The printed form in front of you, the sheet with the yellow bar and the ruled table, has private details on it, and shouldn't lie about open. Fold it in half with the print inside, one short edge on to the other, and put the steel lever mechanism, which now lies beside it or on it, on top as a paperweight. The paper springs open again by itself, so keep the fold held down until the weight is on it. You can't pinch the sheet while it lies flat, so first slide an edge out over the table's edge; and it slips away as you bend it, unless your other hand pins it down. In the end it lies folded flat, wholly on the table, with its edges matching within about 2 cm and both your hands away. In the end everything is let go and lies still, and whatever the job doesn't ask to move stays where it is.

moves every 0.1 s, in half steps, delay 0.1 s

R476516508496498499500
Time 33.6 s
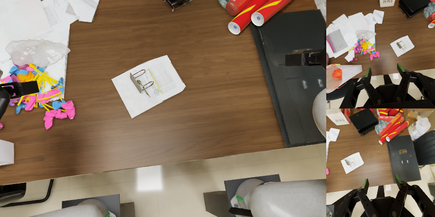C572 R590645333495587549599499512088e592603183 L410646311496588548599496515088e447603166

R452534516494494499500
R461528515
R465524514498498502494
R457528513494496501494
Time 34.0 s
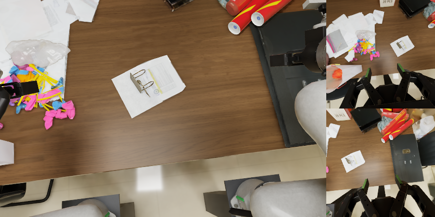C572 R583650336494589546599499515087e593599187 L410646311496588548599496515088e447603166

R438542519492494499495
R460528519
R465522514496498499500
R455526512494496501500
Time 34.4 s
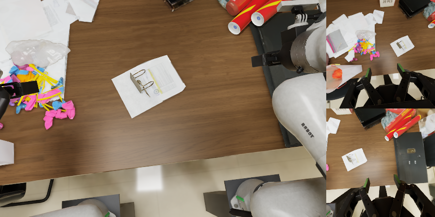C572 R574657339493591542598499519081e594593193 L410646311496588548599496515088e447603166

R440542520492494501500
R462526520
R465522514496496499492
R453526514496494499492
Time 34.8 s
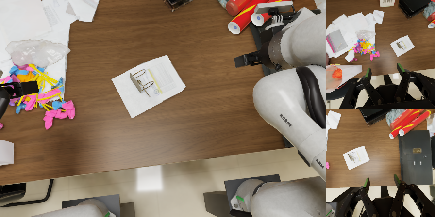C572 R564663341492592538598500522081e593587202 L410646311496588548599496515088e447603166

R438542519492494501494
R462528520
R465522516496498499500
R453526514496496499500
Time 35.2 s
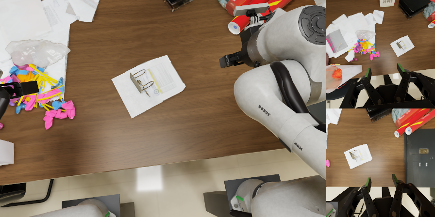C572 R555670344491594533597500526074e592582212 L410646311496588548599496515088e447603166

R438542519492494501500
R460528519494496501500
R465522516496498499492
R453528512496496499492
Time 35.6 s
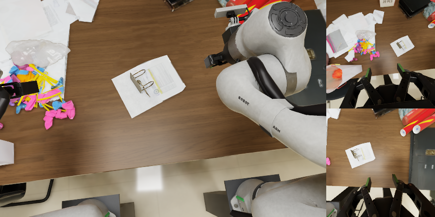C572 R546677348491595529596501529073e589578223 L410646311496588548599496515088e447603166

R438542517494494501494
R462528520494496501500
R464522518496496499500
R453528514494496499500
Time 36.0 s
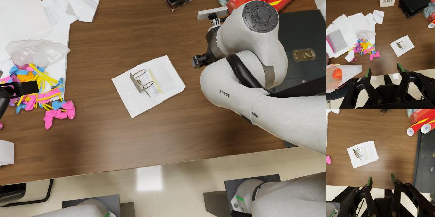C572 R536683350490596525595502533066e585576234 L410646311496588548599496515088e447603166

R438544517492494499500
R462528520
R466522518496498501493
R457526515494496499493
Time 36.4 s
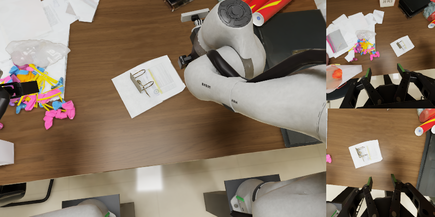C572 R526690353490597520593503536065e580576246 L410646311496588548599496515088e447603166

R438544519492494499494
R458530517
R467522516496498499500
R457526513494496499500
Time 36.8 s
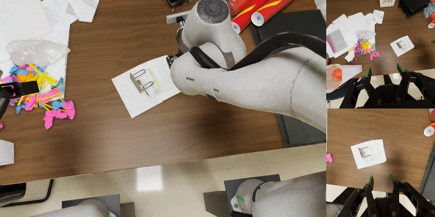C572 R517697356489598516592504539059e575577257 L410646311496588548599496515088e447603166

R439542522492494499500
R460532519
R467522516496498499492
R457526513494496499492
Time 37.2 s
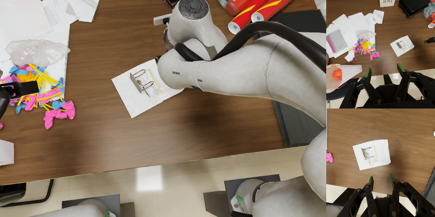C572 R508703359489599511591505542058e571581267 L410646311496588548599496515088e447603166

R440542520492494499494
R460532519496496499500
R465524516496496499500
R457524515494496499500
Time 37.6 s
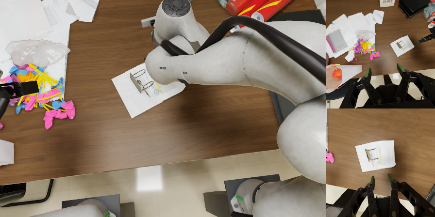C572 R498710362489599507589506545051e566586277 L410646311496588548599496515088e447603166

R440542520492494499500
R460532519494496499500
R465524516496496499493
R457524515494496497493
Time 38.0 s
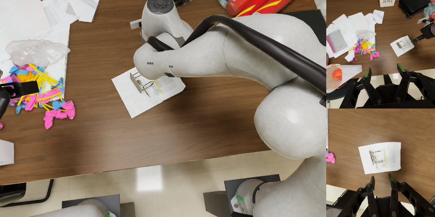C572 R489717365489599502587508548050e560592286 L410646311496588548599496515088e447603166

R440542520492494499494
R460532519494496499500
R471528517496498499500
R470530511496496497500
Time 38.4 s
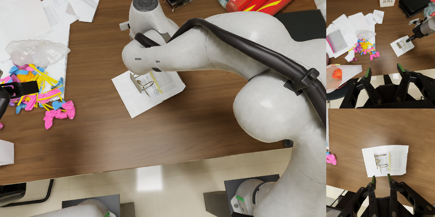C572 R479723368490599498586510550044e555600293 L410646311496588548599496515088e447603166

R459544513496496499500
R467540516496498499500
R486514512
R493512505
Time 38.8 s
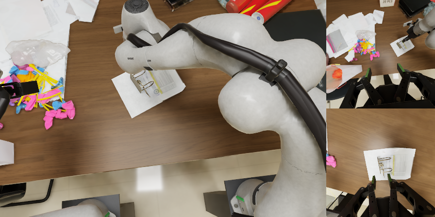C572 R473731370490599495585511552044e551607298 L410646311496588548599496515088e447603166

R498520500
R500528502
R499520506
R499514506
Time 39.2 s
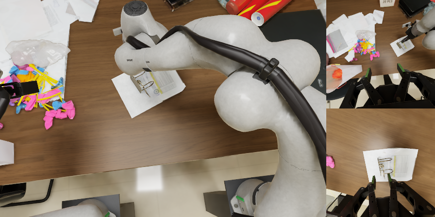C572 R472735369491599494585511552044e549609299 L410646311496588548599496515088e447603166

R499512504
R499516504
R497516504
R497512504
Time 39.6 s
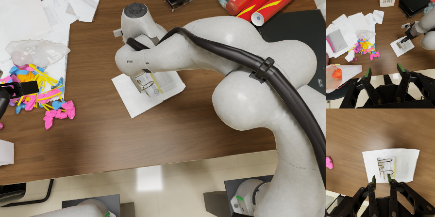C572 R472737370491599494585511552044e549611300 L410646311496588548599496515088e447603166

R499506504
hold
hold
hold
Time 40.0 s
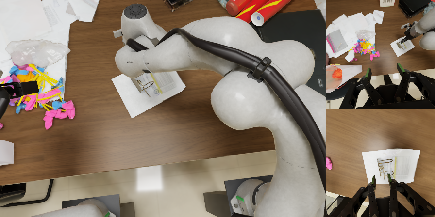C572 R472738370491599495585511552044e548612300 L410646311496588548599496515088e447603166

hold
R497528491498498500492
R497550485498498502492
R496544489500498502494
R497530495
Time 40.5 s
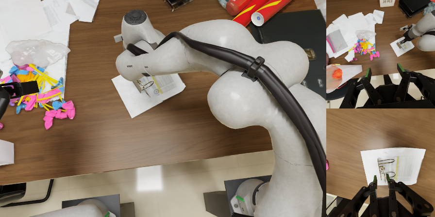C572 R471745368491599493584511553035e547614302 L410646311496588548599496515088e447603166

R499522494
R497532493
R496528497500500502500
R498518500
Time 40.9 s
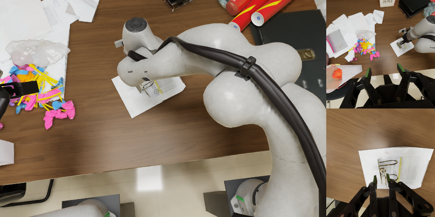C572 R471751367490599494584512553036e546617303 L410646311496588548599496515088e447603166

R498512500
R498514500
R496514499
R498514500
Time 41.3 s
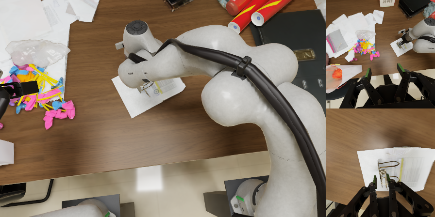C572 R471754367490599493584512553036e545620304 L410646311496588548599496515088e447603166

R498514500
R498510502
R498502502
hold
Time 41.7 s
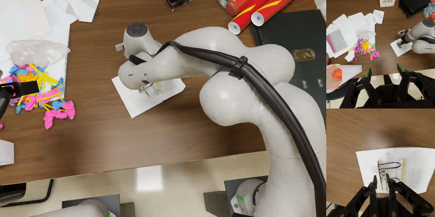C572 R470756366490599493584512553036e545621305 L410646311496588548599496515088e447603166

hold
hold
R502500500500500500464
R502500500500500500464
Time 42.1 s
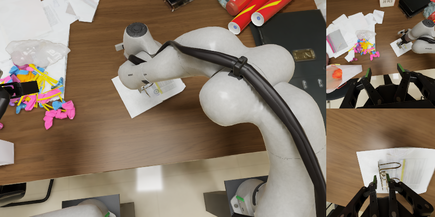C572 R470756367490599493584512553035e544621304 L410646311496588548599496515088e447603166

R502500500500500500466
R500500498500500500476
R500500498500500500486
R500500500500500500495
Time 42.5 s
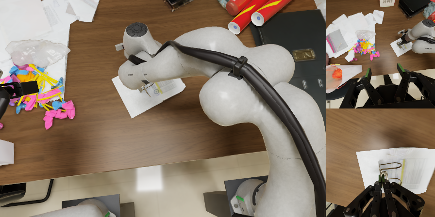C572 R470756367490599493584512553006e545621304 L410646311496588548599496515088e447603166

R500500500500500500495
R500500500500500500495
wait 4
R500480500
R500460500
R500446498
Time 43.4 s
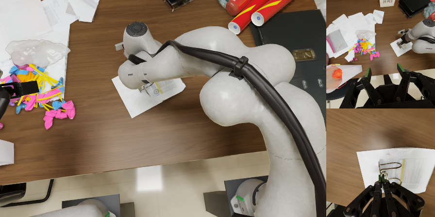C572 R470754367490599494584512553005e545620304 L410646311496588548599496515088e447603166

R501448496
R501476496
R500496498
R498506498
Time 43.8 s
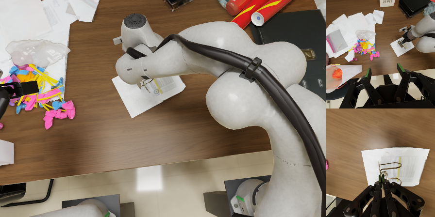C572 R470746367490599494584512553005e546614301 L410646311496588548599496515088e447603166

hold
hold
hold
hold
hold
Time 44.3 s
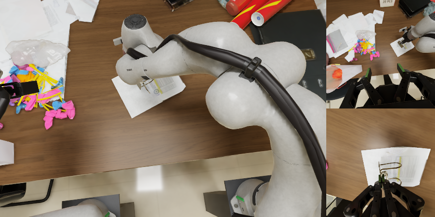C572 R470746366490599494584512553005e547614302 L410646311496588548599496515088e447602166

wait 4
R531500499500508500495 L508524514497506504495
R562500497500516500495 L515546527495510507495
R551498497502510500495 L514538527497506506500
R544496494502508500495 L512532524497506506492
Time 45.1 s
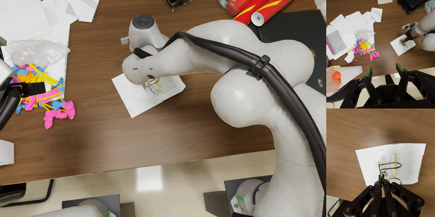C572 R478747367490599494587512547005e549612301 L412651314496589546599499511083e446600168

R548498492500512500495 L512538523497510508492
R578498496500516500495 L520560536494512509494
R553496499502510500495 L513540529497506506500
R544496494502510500495 L512532524497506506492
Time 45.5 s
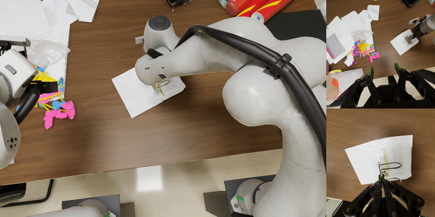C572 R489746366489599495591512539005e554607300 L415661320494590543600504504075e443594175

R552500491500514500495 L516538525497510508492
R580498496502516500495 L522558536494512509492
R551496499502510500495 L513538529497508506500
R542496493502510500495 L512532524497506506492
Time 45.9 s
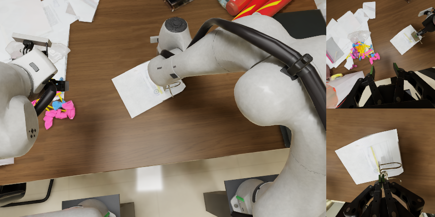C572 R501746366488599496595512530005e559603298 L419670325493591541600509497067e441587184

R552498493500514500495 L516540525497510508492
R580498496500516500495 L524560537494512509492
R551496497500510500495 L514538527497506506500
R541498495502510500495 L514530525497506506492
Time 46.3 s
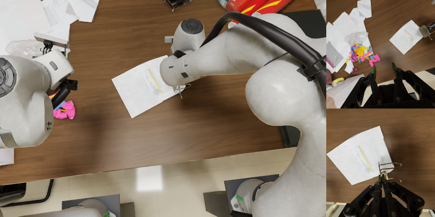C572 R513746365488599497597512520005e563599297 L422679331491592539598514490058e440581195

R550498493502514500495 L518536526495510507492
R578498494502516500495 L524558537494512509492
R551496497502510500495 L513536531497506506500
R543496496500510500495 L512530524497506506492
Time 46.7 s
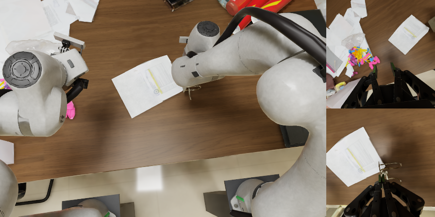C572 R524746364488599498599512510005e567597295 L426688336489593536597518482050e440578208

R552498493500514500495 L518538526494510509492
R578496496502516498495 L528558537494512509492
R551496497502510500495 L515538529497506506500
R542498493500510500495 L512528524497506506492
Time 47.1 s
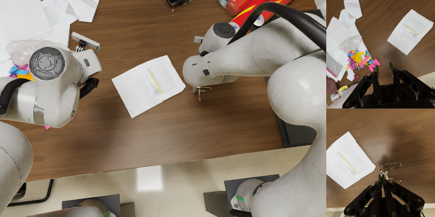C572 R536746364488599500599512500005e572594294 L431696342487593534594522474042e440576222

R554498495500514500495 L520534526496510509492
R578498494502516498495 L532556536494512509492
R550496495502510500495 L517538529497506506500
R540500495500510500495 L514530527497506506492
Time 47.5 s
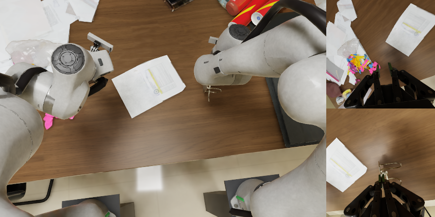C572 R548746363488599501599512490005e575593293 L435705347484594531591526467034e439576235

R549502497500512500495 L525536529496512509492
R574506495502516500495 L538556537494512509492
R552516495502510500495 L533556542494510509492
R519528495 L529546540494512509492
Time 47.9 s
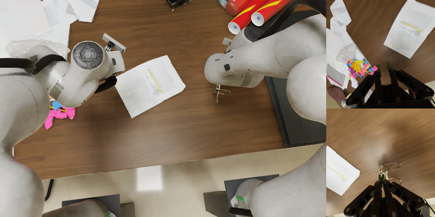C572 R559747363488599502597512481005e579593293 L441714353482594529586530459026e436579249

R504534499500502500495 L536544537494512509492
R508534501 L538548537494512509492
R506530503 L536550539494512511492
R500528502 L536550539496510509494
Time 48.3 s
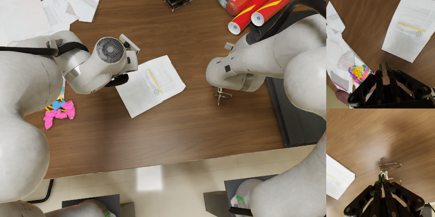C572 R561754362488599502597512479005e580596297 L449724361478594527579533449013e434585263

R500516502 L532552536496510509493
R502504502 L529554534496510509493
L529554534495510507494
L524558527497508506500
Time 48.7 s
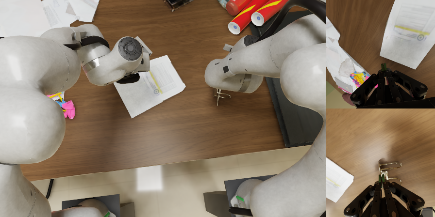C572 R561757363488599502597512479005e580598300 L456735367474593525572536441003e435594276

L513558519499504504500
L506552511500502502500
L508538512500504502490
L505520509
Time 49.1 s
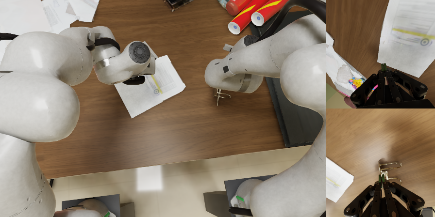C572 R561757362488599502597512480005e580598299 L459746371473593525569537438003e437602285

L504518503
L500520502
L500524502
L502520502
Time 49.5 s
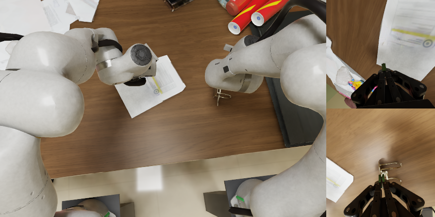C572 R561756362488599502597512480005e580598299 L459750371472593525569537438000e438604287

L502514502
L502514502
L500518502
L500516502
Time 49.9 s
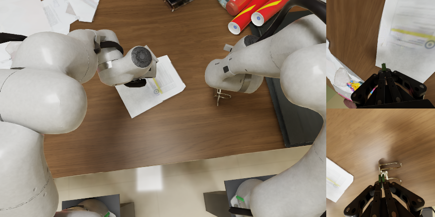C572 R561756362488599502597512480005e580598299 L459753371472593525569537438000e438606289

L502508502
hold
hold
hold
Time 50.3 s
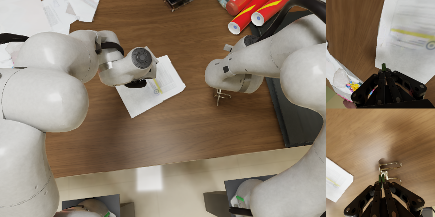C572 R561756362488599502597512480005e580598299 L459755371472593525569537438000e438608290

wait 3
R500500500500500500521
R500500500500500500521
R500500500500500500520
R500500498500500500511
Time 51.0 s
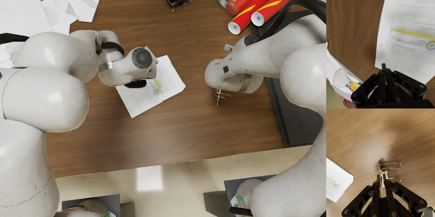C572 R561756362488599502597512480019e580598299 L459755371472593525569537438000e438608290

hold
hold
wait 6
R504470501
R506440499
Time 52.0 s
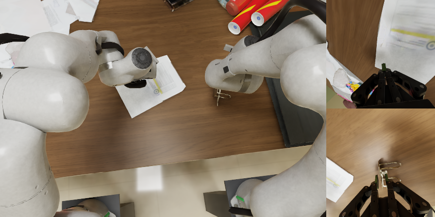C572 R561756362488599502597512480026e580597298 L459755371472593525569537438000e438608290

R507450495
R478468498499494506495
R452480508500486510495
R449470513500488512500
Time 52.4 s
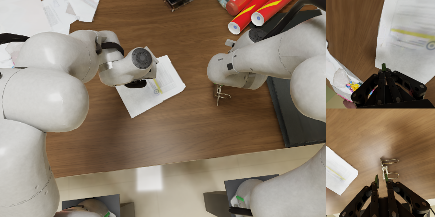C572 R558747362485599502598515483023e580592292 L459755371472593525569537438000e438608290

R449482511498486512493 L500512500
R441504510500482512493 L500524498
R428512516500484514495 L500532498
R455508512500490510500 L500518500
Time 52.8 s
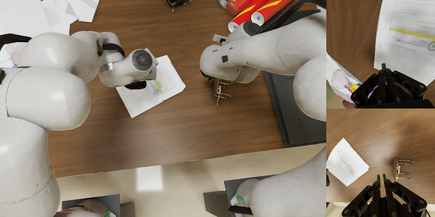C572 R546744365477597500597523495014e581593293 L459758371472593525569537438000e439609291

R459502511498488510493 L500512502
R445504511500484512493 L500514500
R424508517499482516493 L500522498
R453508512500490510500 L502514500
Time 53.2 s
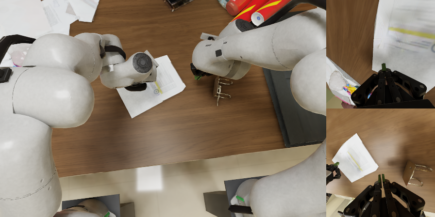C572 R534744367469595497595531506007e582596297 L459762371472593525569537438000e440612293

R461512511498490510494 L500506502
R447514511500484512494 L500504500
R432522514500484514495 L500508498
R457542513498490510500 L500510500
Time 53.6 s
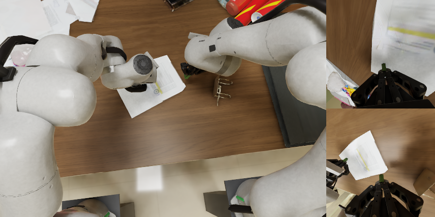C572 R523747369462592493591539515001e582602303 L459764371472593525569537438000e440614294

R480552509499496506500 L500510502
R489548506500496502500 L500510502
R495538505 L500508502
R499528504 L500508502
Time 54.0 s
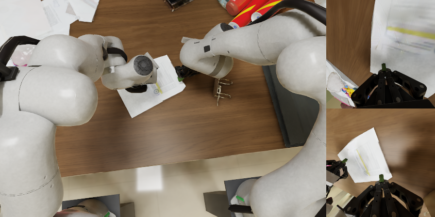C572 R518757370459591491589543519001e582611310 L459765371472593525569538438000e440614294

R501528504 L500508500
R501528504 L500508500
R499520504 L500508500
R502514502 L500508500
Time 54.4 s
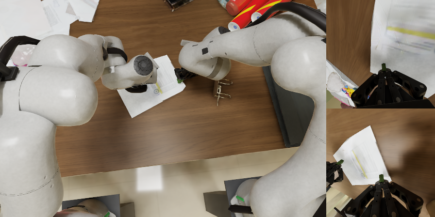C572 R518762370459591491589542519001e582614313 L459765371472593525569538438000e440614294

R502514502 L500508500
R502512502 L500508500
R499514504 L500508500
R501514504 L500508500
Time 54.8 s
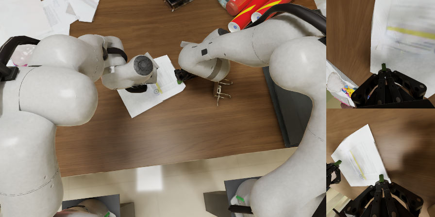C572 R518764370459591491589542519001e582616314 L459765371472593525569538438000e440614294

R501512504 L500508500
R502508502 L500508500
R502506502 L500508500
R502506502 L500508500
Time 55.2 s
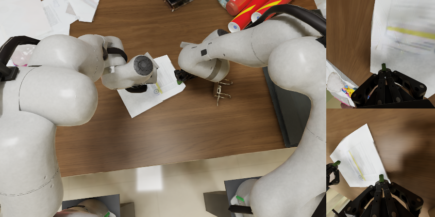C572 R518765370459591491589542519001e582617314 L459765371472593525569538438000e440614294

R502506502 L500508500
R502506502 L500508500
R502504502 L500508500
R502504502 L500508500
R502504502 L500508500
R502504502 L500508500
R502504502 L500508500
R502504502 L500508500
R502504502 L500508500
R502504502 L500508500
R502504498 L503508484
R505506493 L506508467498502500500
R509506485 L511508437498504500500
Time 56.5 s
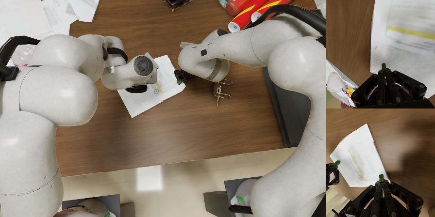C572 R518765370459591491589542519001e582617314 L459765370472592526568538438000e441614294

R512504478 L515508413496506499500
R512506480 L510508435
R508506479 L509508441498502500500
R506506479 L509508437498504498500
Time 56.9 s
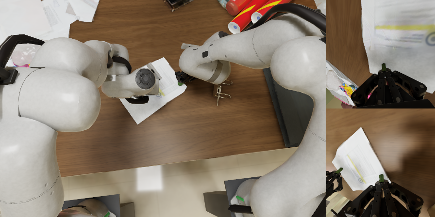C572 R519765368459591491589542519001e583616314 L462765359473592527566538435000e443609291

R506504479 L509508437
R504506478 L511508441496502499500
R504506480 L511508451
R502506480 L512508443498502500500
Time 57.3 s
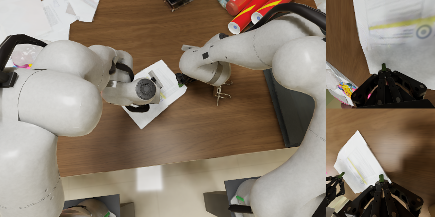C572 R519765366459591492589542519001e583615313 L464765351474592528564538433000e445607289

R502506480 L509508451
R501506482 L507508463498502500500
R501506482 L504508466
R501504482 L506506467
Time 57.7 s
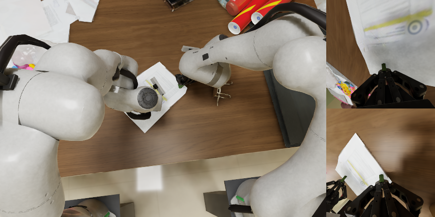C572 R519765365459591492589542519001e583615313 L465765344474592529563539432000e447605287

R501504484 L506508468496502499500
R501506484 L505508470
R500506486 L505506470
R501504484 L506506468
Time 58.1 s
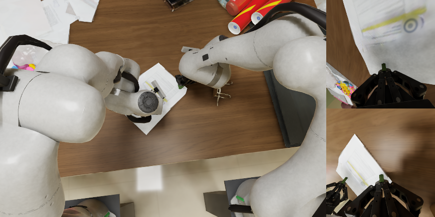C572 R519765364459591492589542519001e583615313 L466765341474592529562538432000e447604286

R500504486 L505506474
R500506486 L501508482
R500506488 L500506486
R500504488 L500506488
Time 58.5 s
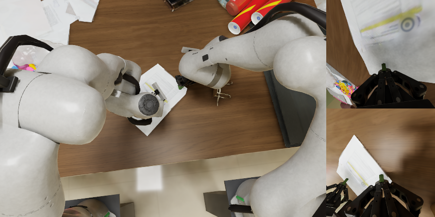C572 R519765364459591492589542519001e583615313 L467765339475592529562538431000e448604286

R502504490 L500506488
R502504490 L500506488
R502504490 L500506488
R502504490 L500506488
R502504490 L500506488
R502504490 L500506488
R502504490 L500506488
R502504490 L500506488
R502504490 L500506488
R502504490 L500506488
R499504486 L506506468498502500500
R497504481 L511508451
R493504472 L519508426498504500500
R491506470 L523508417496506499500
R492506474 L518508432
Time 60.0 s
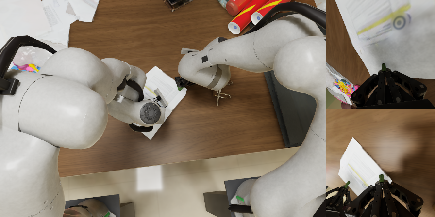C572 R518765362459591492589542519001e583614313 L469765331475592530560539430000e449602284

R492506474 L520508434496502499500
R491506472 L524508431498504500500
R490506474 L524508435
R490506474 L526508434498504500500
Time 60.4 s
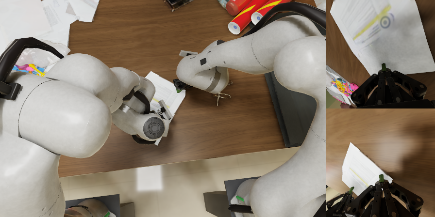C572 R516765359459591492589542519001e583614312 L474765321477592531558539428000e452600281

R489506472 L530508434
R490506474 L525508439496502499500
R489506472 L529508440496504501500
R487506471 L536508435496504499500
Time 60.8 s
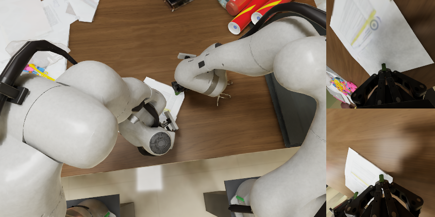C572 R515765356459591492589542519001e582614312 L479765311477592532555539427000e455599279

R488506474 L528508444494502499500
R486506473 L533508443496504499500
R485506471 L537508440494504499500
R480506466 L549508432496506499500
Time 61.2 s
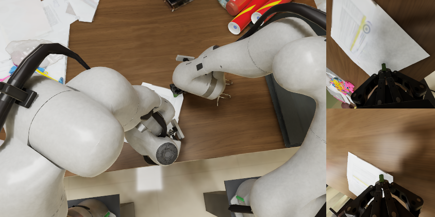C572 R513765354459591492589542519001e581613312 L485765303478592532553539425000e459598277

R480506466 L550508434496506499500
R488506476 L532508455
R490506478 L522508469496502499500
R490506478 L521508471
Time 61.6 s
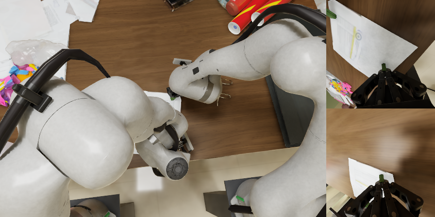C572 R510765350459591492589542519001e580613312 L493765294480592533550539423000e464598275

R488506477 L528506466
R488506477 L526508468498502500500
R493506482 L516508478
R493506484 L511508484
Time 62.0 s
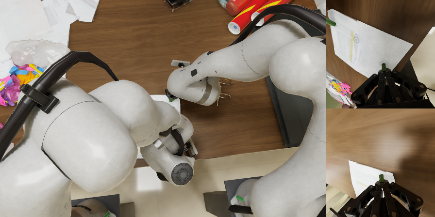C572 R508765348459591492589542520001e579613312 L497765291480592533549539422000e466599274

R493506484 L513506482496502499500
R493506484 L518506481
R491506484 L520506479
R491506484 L518508481496502501500
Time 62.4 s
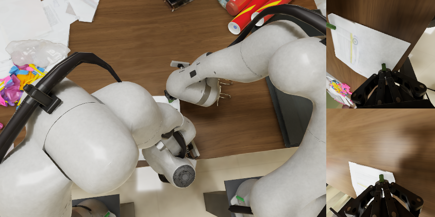C572 R507765347459591492589542519001e579613312 L499765289481592533549538422000e466599274

R493506484 L515508482
R494506487 L511506486
R496506489 L508506487
R498504489 L506506489
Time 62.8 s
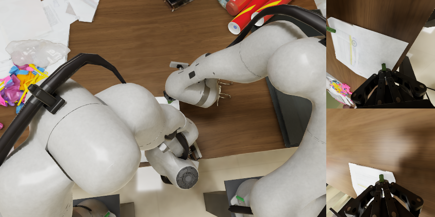C572 R506765346459591492589542519001e578613312 L500765288480592533548538421000e467599273

R498504489 L504506491
R498504489 L504506491
R498504489 L504506491
R498504489 L504506491
R498504489 L504506491
R498504489 L504506491
R498504489 L504506491
R498504489 L504506491
R498504489 L504506491
R498504489 L504506491
R498504489 L503482492498500500514
R498504489 L503456494498500500505
R498506475 L489436484506508501515
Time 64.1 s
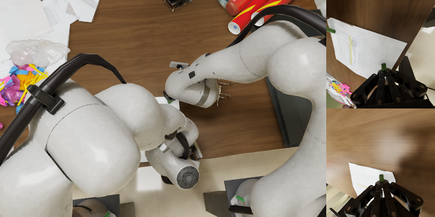C572 R506765346459591492589542519001e578613312 L501763288481593532548538421007e467598271

R501506460 L470434472513514504506
R506506446 L461464446521518508520
R510506445 L465488445525520509511
R511506447 L466500441525522509520
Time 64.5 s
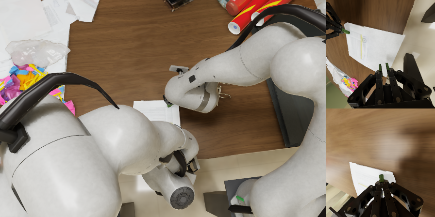C572 R506765341459591492589542519001e579613312 L496753281482588544537548420022e464589259

R511506447 L463498445523522508511
R509506449 L464498449525520507519
R509508451 L468504450525520507511
R508508467 L483506471515512505509
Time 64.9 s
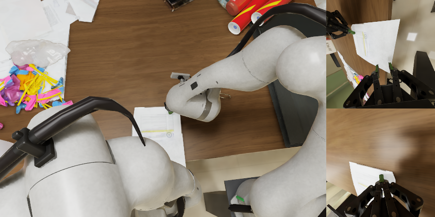C572 R507765333459591492589542519001e581612311 L489753269486578562521563425042e472590254

R505506481 L490520486511510504505
R504506487 L492526501511510506500
R504506489 L488536490513512506500
R504506489 L496522489510508502500
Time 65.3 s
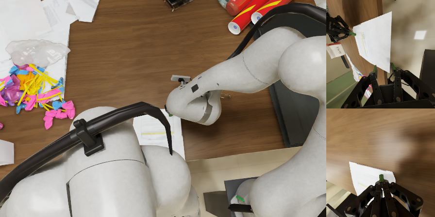C572 R508765331459591492589542519001e582613312 L486757265489571570512570430051e482597256

R504506489 L500512500508506501500
R504506489 L499512506506504503500
R504506489 L497518504506504503500
R504506489 L500518500504504501500
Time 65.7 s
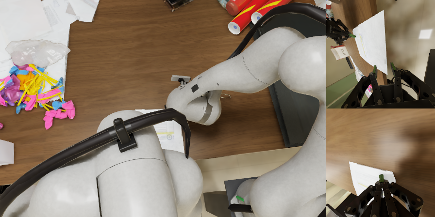C572 R508765331459591492589542519001e582613312 L486761265491567574509574433051e489604257

R504506489 L498512502504504501500
R504506489 L497510504504504501500
R504506489 L500512502506502501500
R504506489 L500508500
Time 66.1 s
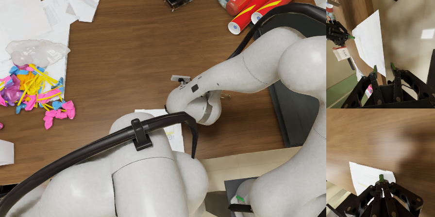C572 R508765331459591492589542519001e582613312 L486764265493565575507576435051e493609257

R504506489
R504506489 L498496502
R504506489 L495496503
R504506489 L498496502
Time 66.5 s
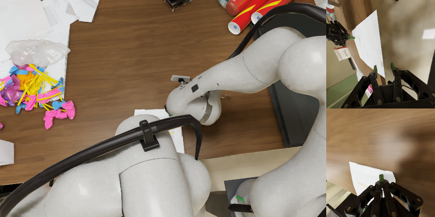C572 R508765331459591492589542519001e582613312 L486765265493564576506577436051e495611257

R504506489
R504506489
R504506489
R504506489
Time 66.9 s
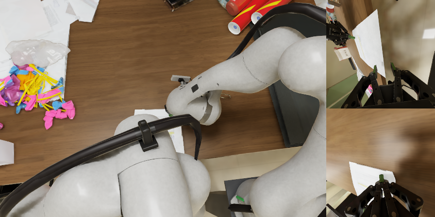C572 R508765331459591492589542519001e582613312 L486765265493564576506577436051e494610258

R504506489
R504506489
R504506489
R504506491
R504506489 L495504515500502500495
R504506489 L493506529500504500495
R504506491 L489510539498504500491
R504506491 L491510537498504500495
R504506491 L497502518500504500484
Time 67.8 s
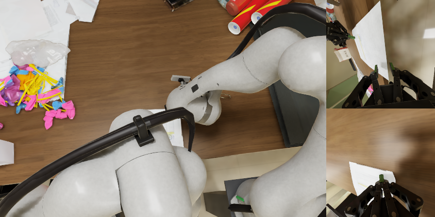C572 R508765331459591492589542519001e582613312 L484766270494564577505577436042e493610260

R504506491 L500494498500502500488
R504506489 L504486489500500500480
R504506491 L501480494500500500489
R504506491 L500478500500500500483
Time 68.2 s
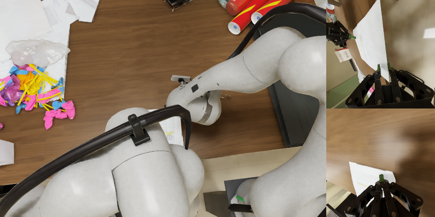C572 R508765331459591492589542519001e582613312 L484764271495564577504577436023e492609260

R504506491 L497476504500500500492
R504506491 L501476508498500500486
R504506491 L500476510498500500493
R504506491 L498482510500500500492
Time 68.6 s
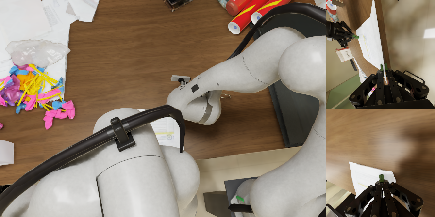C572 R508765331459591492589542519001e582613312 L484759272495564577504577436006e487603257

R504506491 L500494502
R504506491 L501470508486500500500
R504506491 L499442516474500497500
R504506491 L496420536466500496500
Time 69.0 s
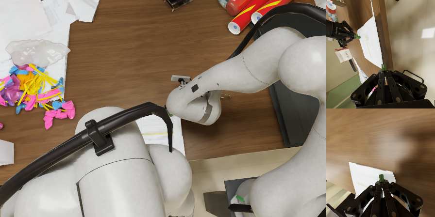C572 R507765331459591492589542519001e582613312 L485754274495569573504573431002e479596254

R504506491 L494426546468502498500
R504506491 L499448553467500500498
R504506491 L497456562468500498498
R504506491 L496468566470502499498
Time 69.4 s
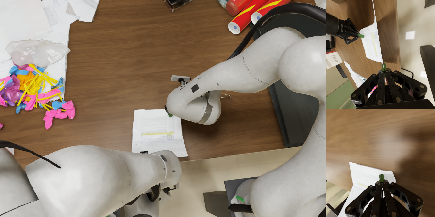C572 R507765331459591492589542519001e582613312 L484740284496584555506555417002e452579240

R504506491 L496478566470502497498
R504506491 L498490544480500498498
R504506491 L499500542480500500498
R504506491 L501504539480500500498
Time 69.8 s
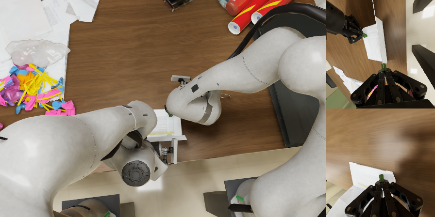C572 R507765331459591492589542519001e582613312 L483735296498592539506539408002e446578242

R504506491 L499504551480500498498
R504506491 L497504530486502498498
R504506491 L501508516490500500498
R504506491 L503508517490500500498
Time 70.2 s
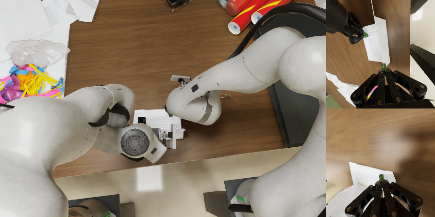C572 R507765331459591492589542519001e582613312 L482736303498596528506528404002e445580249

R504506491 L500510520490500500498
R504506491 L499510516492500499498
R504506491 L501508514494500499498
R504506491 L501506514494500499498
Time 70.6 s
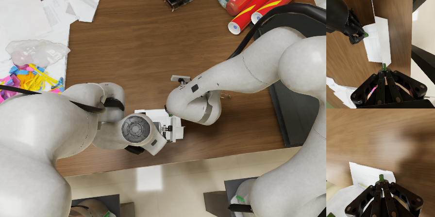C572 R507765331459591492589542519001e582613312 L482737307498597522506522403002e445580251

R504506491 L500508514492500499498
R504506491 L500506512492500499498
R504506491 L503506509
R504506491 L503504505
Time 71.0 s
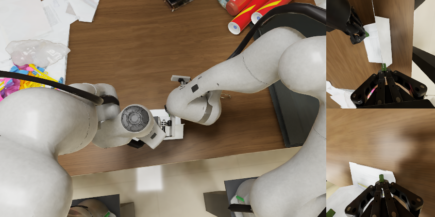C572 R507765331459591492589542519001e582613312 L482738310499598518507518402002e445581253

R504506491
R504506491
R504506491
R504506491
R504506491
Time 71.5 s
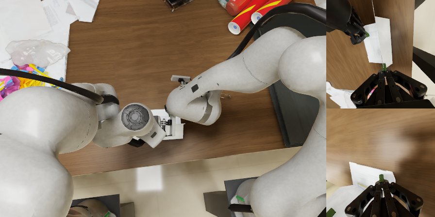C572 R507765331459591492589542519001e582613312 L482739310499598517507517402002e445581254

R504506491
R504506491
R504506491
R504506491
R504506491
R504506491
R504506491
R513482496 L499502504492500501498
R522460504 L498502510486500500498
R537438511498504498514 L498502512484500499498
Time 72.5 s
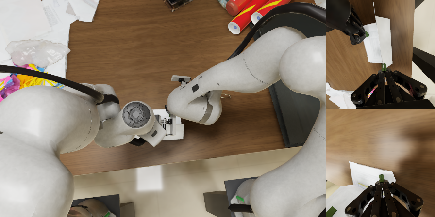C572 R509763331459591491589542519001e583611310 L482739311499599514507514401002e445582255

R539432511498506498500 L498502510488502498498
R534446502499506496500 L501504506490502498498
R536450504499508496500 L498506512482500499498
R541448509499508494500 L497506518476500500498
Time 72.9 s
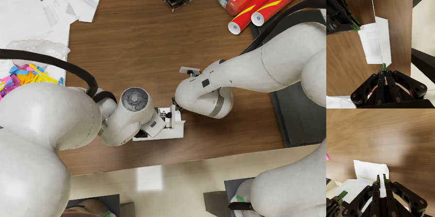C572 R516752334461592493591540515015e585598300 L482740313500600505506505400002e444583257

R545448508499508494500 L502506521476500498498
R550458515499510492500 L501508516476500498498
R553470520500512490500 L500510514476500498498
R553474524498512489500 L501506518476500498498
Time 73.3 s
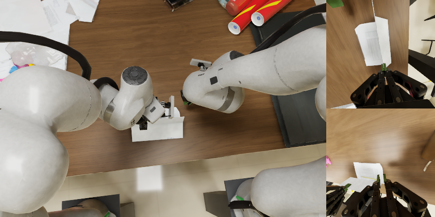C572 R526742338465594496593535509015e585589289 L481742317500599488507488401002e441586265

R554484528498512489507 L501508518476502498498
R555494532498512489507 L501510514476502498498
R555502532498512489506 L501510516478500496498
R555502534500512490500 L501510516476500496498
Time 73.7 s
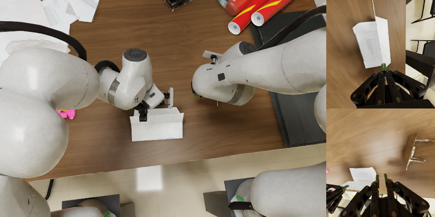C572 R538740345472596499596528499023e583586284 L481744320501596471506471404002e438592274

R554500536500512490500 L501510516474500497498
R555500534500512490500 L501510518476500498498
R555500534498512489509 L501512516478500498498
R554502536498512489509 L502510513476500498498
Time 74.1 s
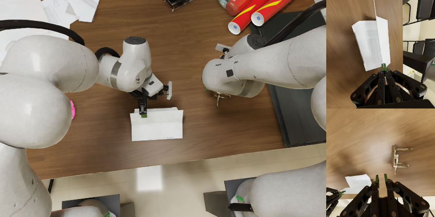C572 R549740353479598501597521490024e584587285 L481747323502589455506455411002e435601284

R553502536498512489507 L503510515476500496498
R547502531500510490500 L503514517474500495498
R535502522499508492500 L501514514476500498498
R527502517499508494500 L503510515478502498498
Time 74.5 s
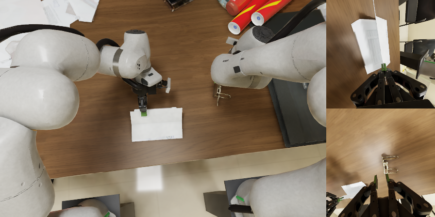C572 R560740360486599503597514482032e584588287 L480750326504580440506440420002e434612293

R517502509 L503510515478502496498
R506500501 L502510513476500496498
R498498498 L502512513478500496498
L505506509486500498498
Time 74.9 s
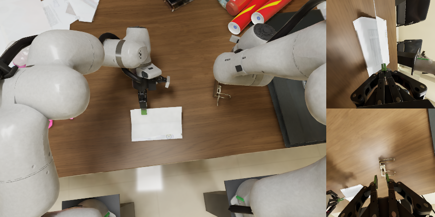C572 R563741362488599503597512480031e584589288 L480754328504569428505428431002e435624300

L507500507490500498498
L503500507488500498498
L503508509484500497498
L503512509485500495498
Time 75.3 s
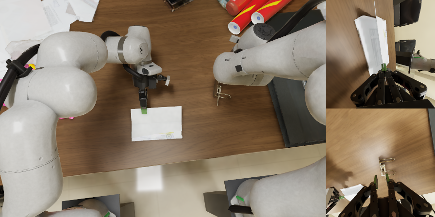C572 R563741362488599503597512479031e584589287 L480755329504562422505422438002e436632303

L505504507489500496498
L503496507
L503496505
L504496503
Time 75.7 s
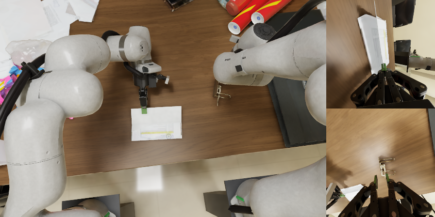C572 R563741362488599503597512479031e584588287 L480757330504557418504418443002e438640305

L504496501
L504496501
L502496500
hold
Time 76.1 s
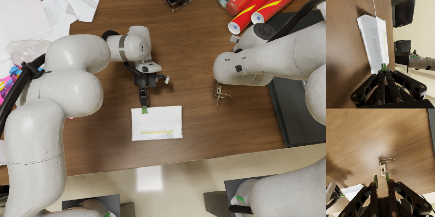C572 R563740362488599503597512479031e584589287 L480757330505557418504418443002e438640305

hold
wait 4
R496524499
R494544501
R493542503
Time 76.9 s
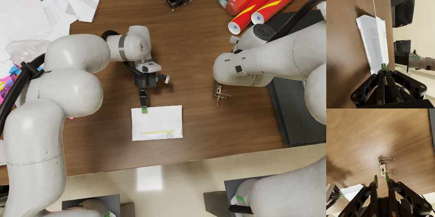C572 R563743361488599502597512479031e584589288 L481757330505557418504418443002e438640305

R495534507
R497524506
R495530505
R495528505
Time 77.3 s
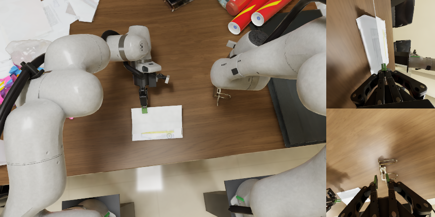C572 R562750362488599502597512479031e583593294 L481757330505557418504418443002e438640305

R497520506
R497516504
R497518504
R495518503
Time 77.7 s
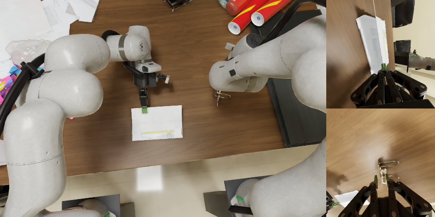C572 R561754362488599502597512479031e583596297 L481757330505557418504418443002e438640305

R497516504
R497514506
R499508506
R497504504
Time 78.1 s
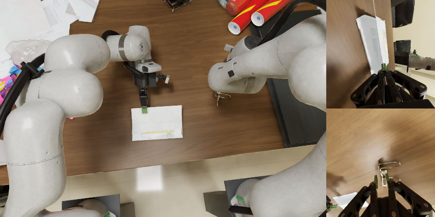C572 R561756362488599502597512479031e583598299 L481757330505557418504418443002e438640305

hold
hold
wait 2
R500502502500500500469
R500502502500500500469
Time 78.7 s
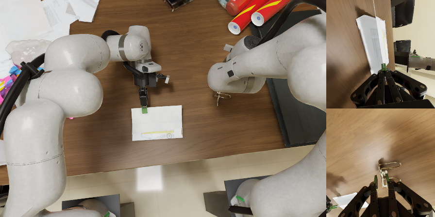C572 R561756362488599502597512479030e583598300 L481757330505557418504418443002e438640305

R500502500500500500471
R500502500500500500481
R500500500500500500491
R500500500500500500495
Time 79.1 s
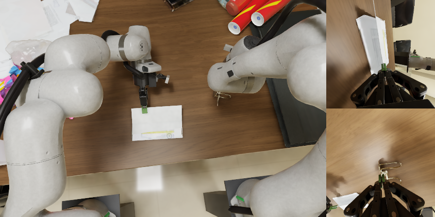C572 R561756362488599502597512479005e583598299 L481757330505557418504418443002e438640305

R500500500500500500495
R500500500500500500495
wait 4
R500480500
R500460500
R500444498
R499446494
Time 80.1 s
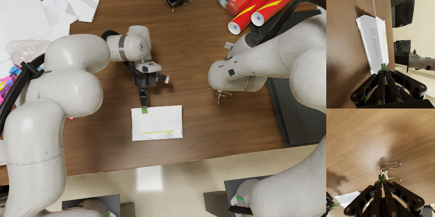C572 R561752363488599503597512480005e583596297 L481757330505557418504418443002e438640305

R499472494
R501494496
R498502498
R498500500
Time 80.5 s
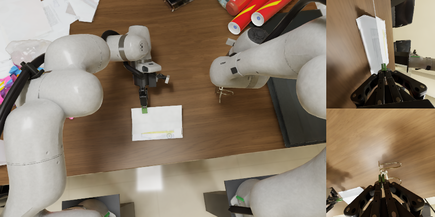C572 R561747362489599502597512479005e583592292 L481757330505557418504418443002e438640305

hold
hold
hold
hold
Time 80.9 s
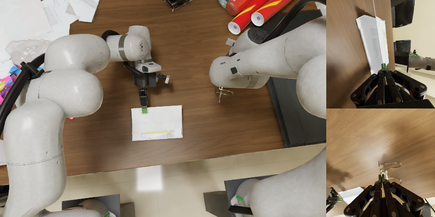C572 R561747362488599503597512479005e583592292 L481757330505557418504418443002e438640305

hold
R489496482500510500495
R476494465500520502495
R460492448502526500495
R457492446502530500495
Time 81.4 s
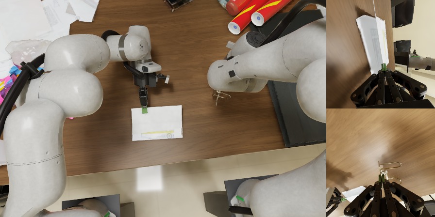C572 R557746358488599503594513469005e581590290 L481757330505557418504418443002e438640305

R472494463502520498495
R474494465502522500495
R469492458502530500495
R469494458502520500495
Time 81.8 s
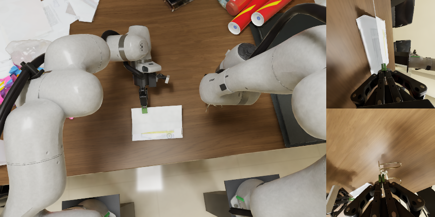C572 R550745349488599506586513452005e577588285 L481757330505557418504418443002e438640305

R467492458502520500495
R473494459502530500495
R472494463502520498495
R465492459502520498495
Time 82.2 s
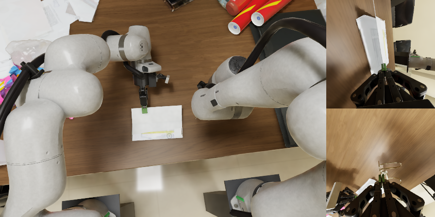C572 R543743339489599509577514437005e572585279 L481757330505557418504418443002e438640305

R466494461500530500495
R469496466502522500495
R461496467502520500495
R461498469502528500495
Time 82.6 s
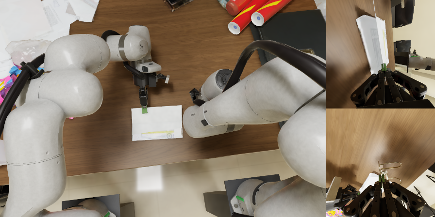C572 R536742332491599512565515425005e566584273 L481757330505557418504418443002e438640305

R459498468502520500495
R455500470502522500495
R459500478502530500495
R453502477502520500495
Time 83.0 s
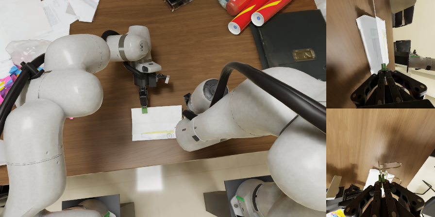C572 R527742325493599514549516414005e560584268 L481757330505557418504418443002e438640305

R447508478500520500495
R451508491502526498495
R441506487502522498495
R439508479502522500495
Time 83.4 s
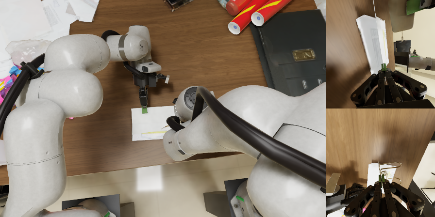C572 R515743321495599515534516407005e551586262 L481757330505557418504418443002e438640305

R447508491500526500495
R442506494500522500495
R441514487502520498495
R454520494502520498495
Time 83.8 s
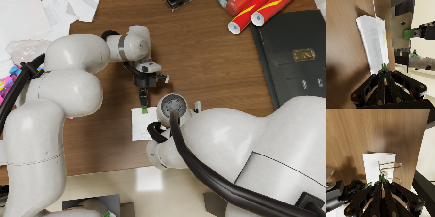C572 R503744317497599516517516403005e542589256 L481757330505557418504418443002e438640305

R458518497502518498495
R471510501502510500495
R489516504
R499522508
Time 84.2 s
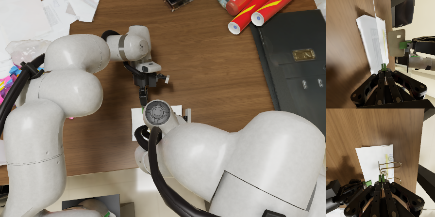C572 R496748315499599517508517402005e535593252 L481757330505557418504418443002e438640305

R496526509500502500495
R495518507
R495512505
R497512506
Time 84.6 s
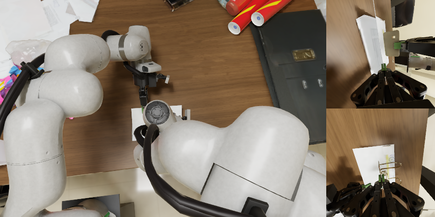C572 R496752316499599517506517402005e532596255 L481757330505557418504418443002e438640305

R497516506
R497516506
R497514506
R499508506
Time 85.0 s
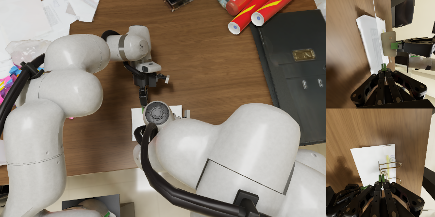C572 R496755317499599517506517402005e530598257 L481757330505557418504418443002e438640305

R499504504
hold
hold
hold
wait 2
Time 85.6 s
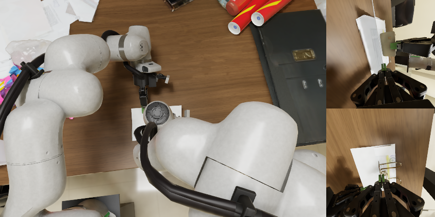C572 R496755317499599517506517402005e530598257 L480757330505557418504418443002e438640305

hold
hold
R498500510
R499498516
R499500516
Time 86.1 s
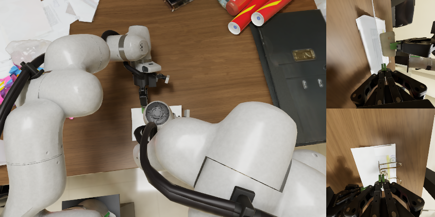C572 R495755318499598517506517402005e530598257 L480757330505557418504418443002e438640305

R501502508
R500502502500500500521 L500498498500500500516
R500502502500500500521 L500496498500500500516
R500496500500500500520 L500492510500500500514
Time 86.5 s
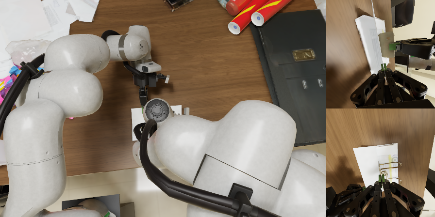C572 R495755320499598517506517402010e530599258 L481756330505557418503418443008e438640305

R499486496500500500511 L497494526502500500505
R500456490 L496486544
R503434484 L496484554
R503448484 L495490540
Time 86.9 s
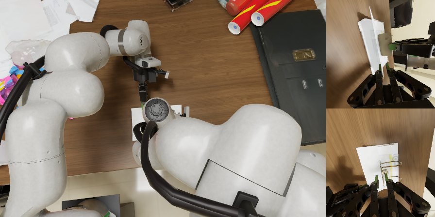C572 R495751320499598518506518402026e532596255 L480753335506556418504417444018e438641305

R515436486 L484466534506500501508
R526412492 L474438534512500500508
R547390488496500499515 L461406538516500501515
R570402494496500499515 L459402523514500500509
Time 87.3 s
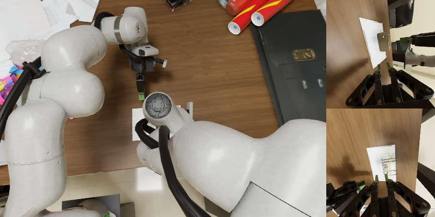C572 R497735318498598519507519402027e543587247 L477742343505560421504420440027e438637304

R589410514498500498524e622454467 L465416514514500500517
R591402504498500498515e587474398 L467416516516500501509
R596398499496500499519e569486364 L471426517514502500513
R601386504496500501513e557500340 L475440514510500500506
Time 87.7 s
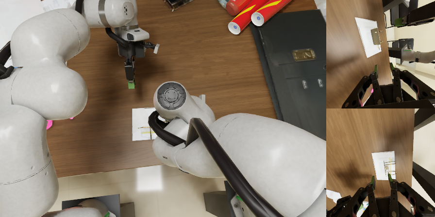C572 R507724321501598519507519402051e558580242 L469721347505568427505427432045e434621298

R572400497495500507506e554502369 L486480508506500501505
R537424486494498509500e547502405 L495502503
R513458482494498509500e535500449 L502508502
R508498487 L499506506
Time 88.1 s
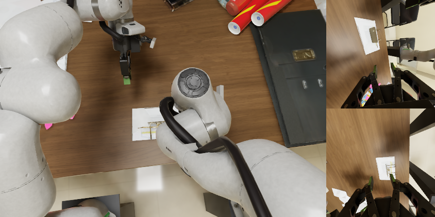C572 R517709322499598519506519402060e563581225 L467716348505570429505428430050e433615295

R507516495 L497504508
R503510494 L497504506
R503506492 L499504504
R505506493 L498502502
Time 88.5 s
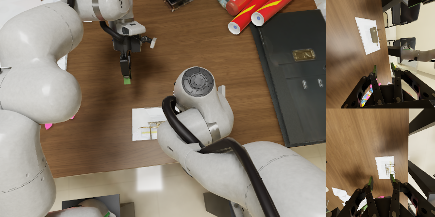C572 R517710322498598518506518402060e564581224 L467716348504571429505429430050e433615295

R503504496
R502504498
hold
hold
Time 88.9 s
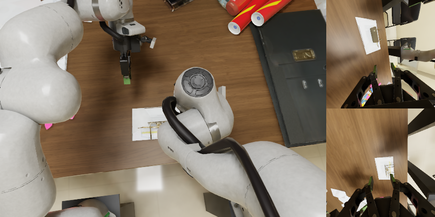C572 R518710321499598517506517402060e564581224 L467716349504571429505429429050e433615295

hold
hold
hold
hold
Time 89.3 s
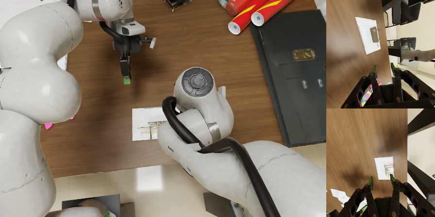C572 R518710321499598517506517402060e564580225 L467716349504571429505429429050e433615295

hold
hold
hold
hold
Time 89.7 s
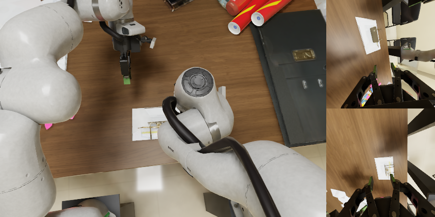C572 R518710321499598517506517402060e564580225 L467716349504571430505429429050e433615295

hold
hold
hold
hold
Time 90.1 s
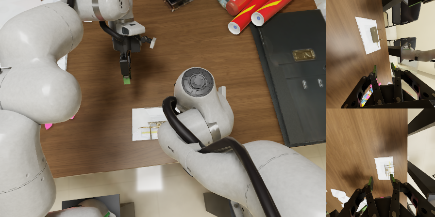C572 R518710321499598517506517402060e564580225 L467716349504571430505429429050e433615295

done
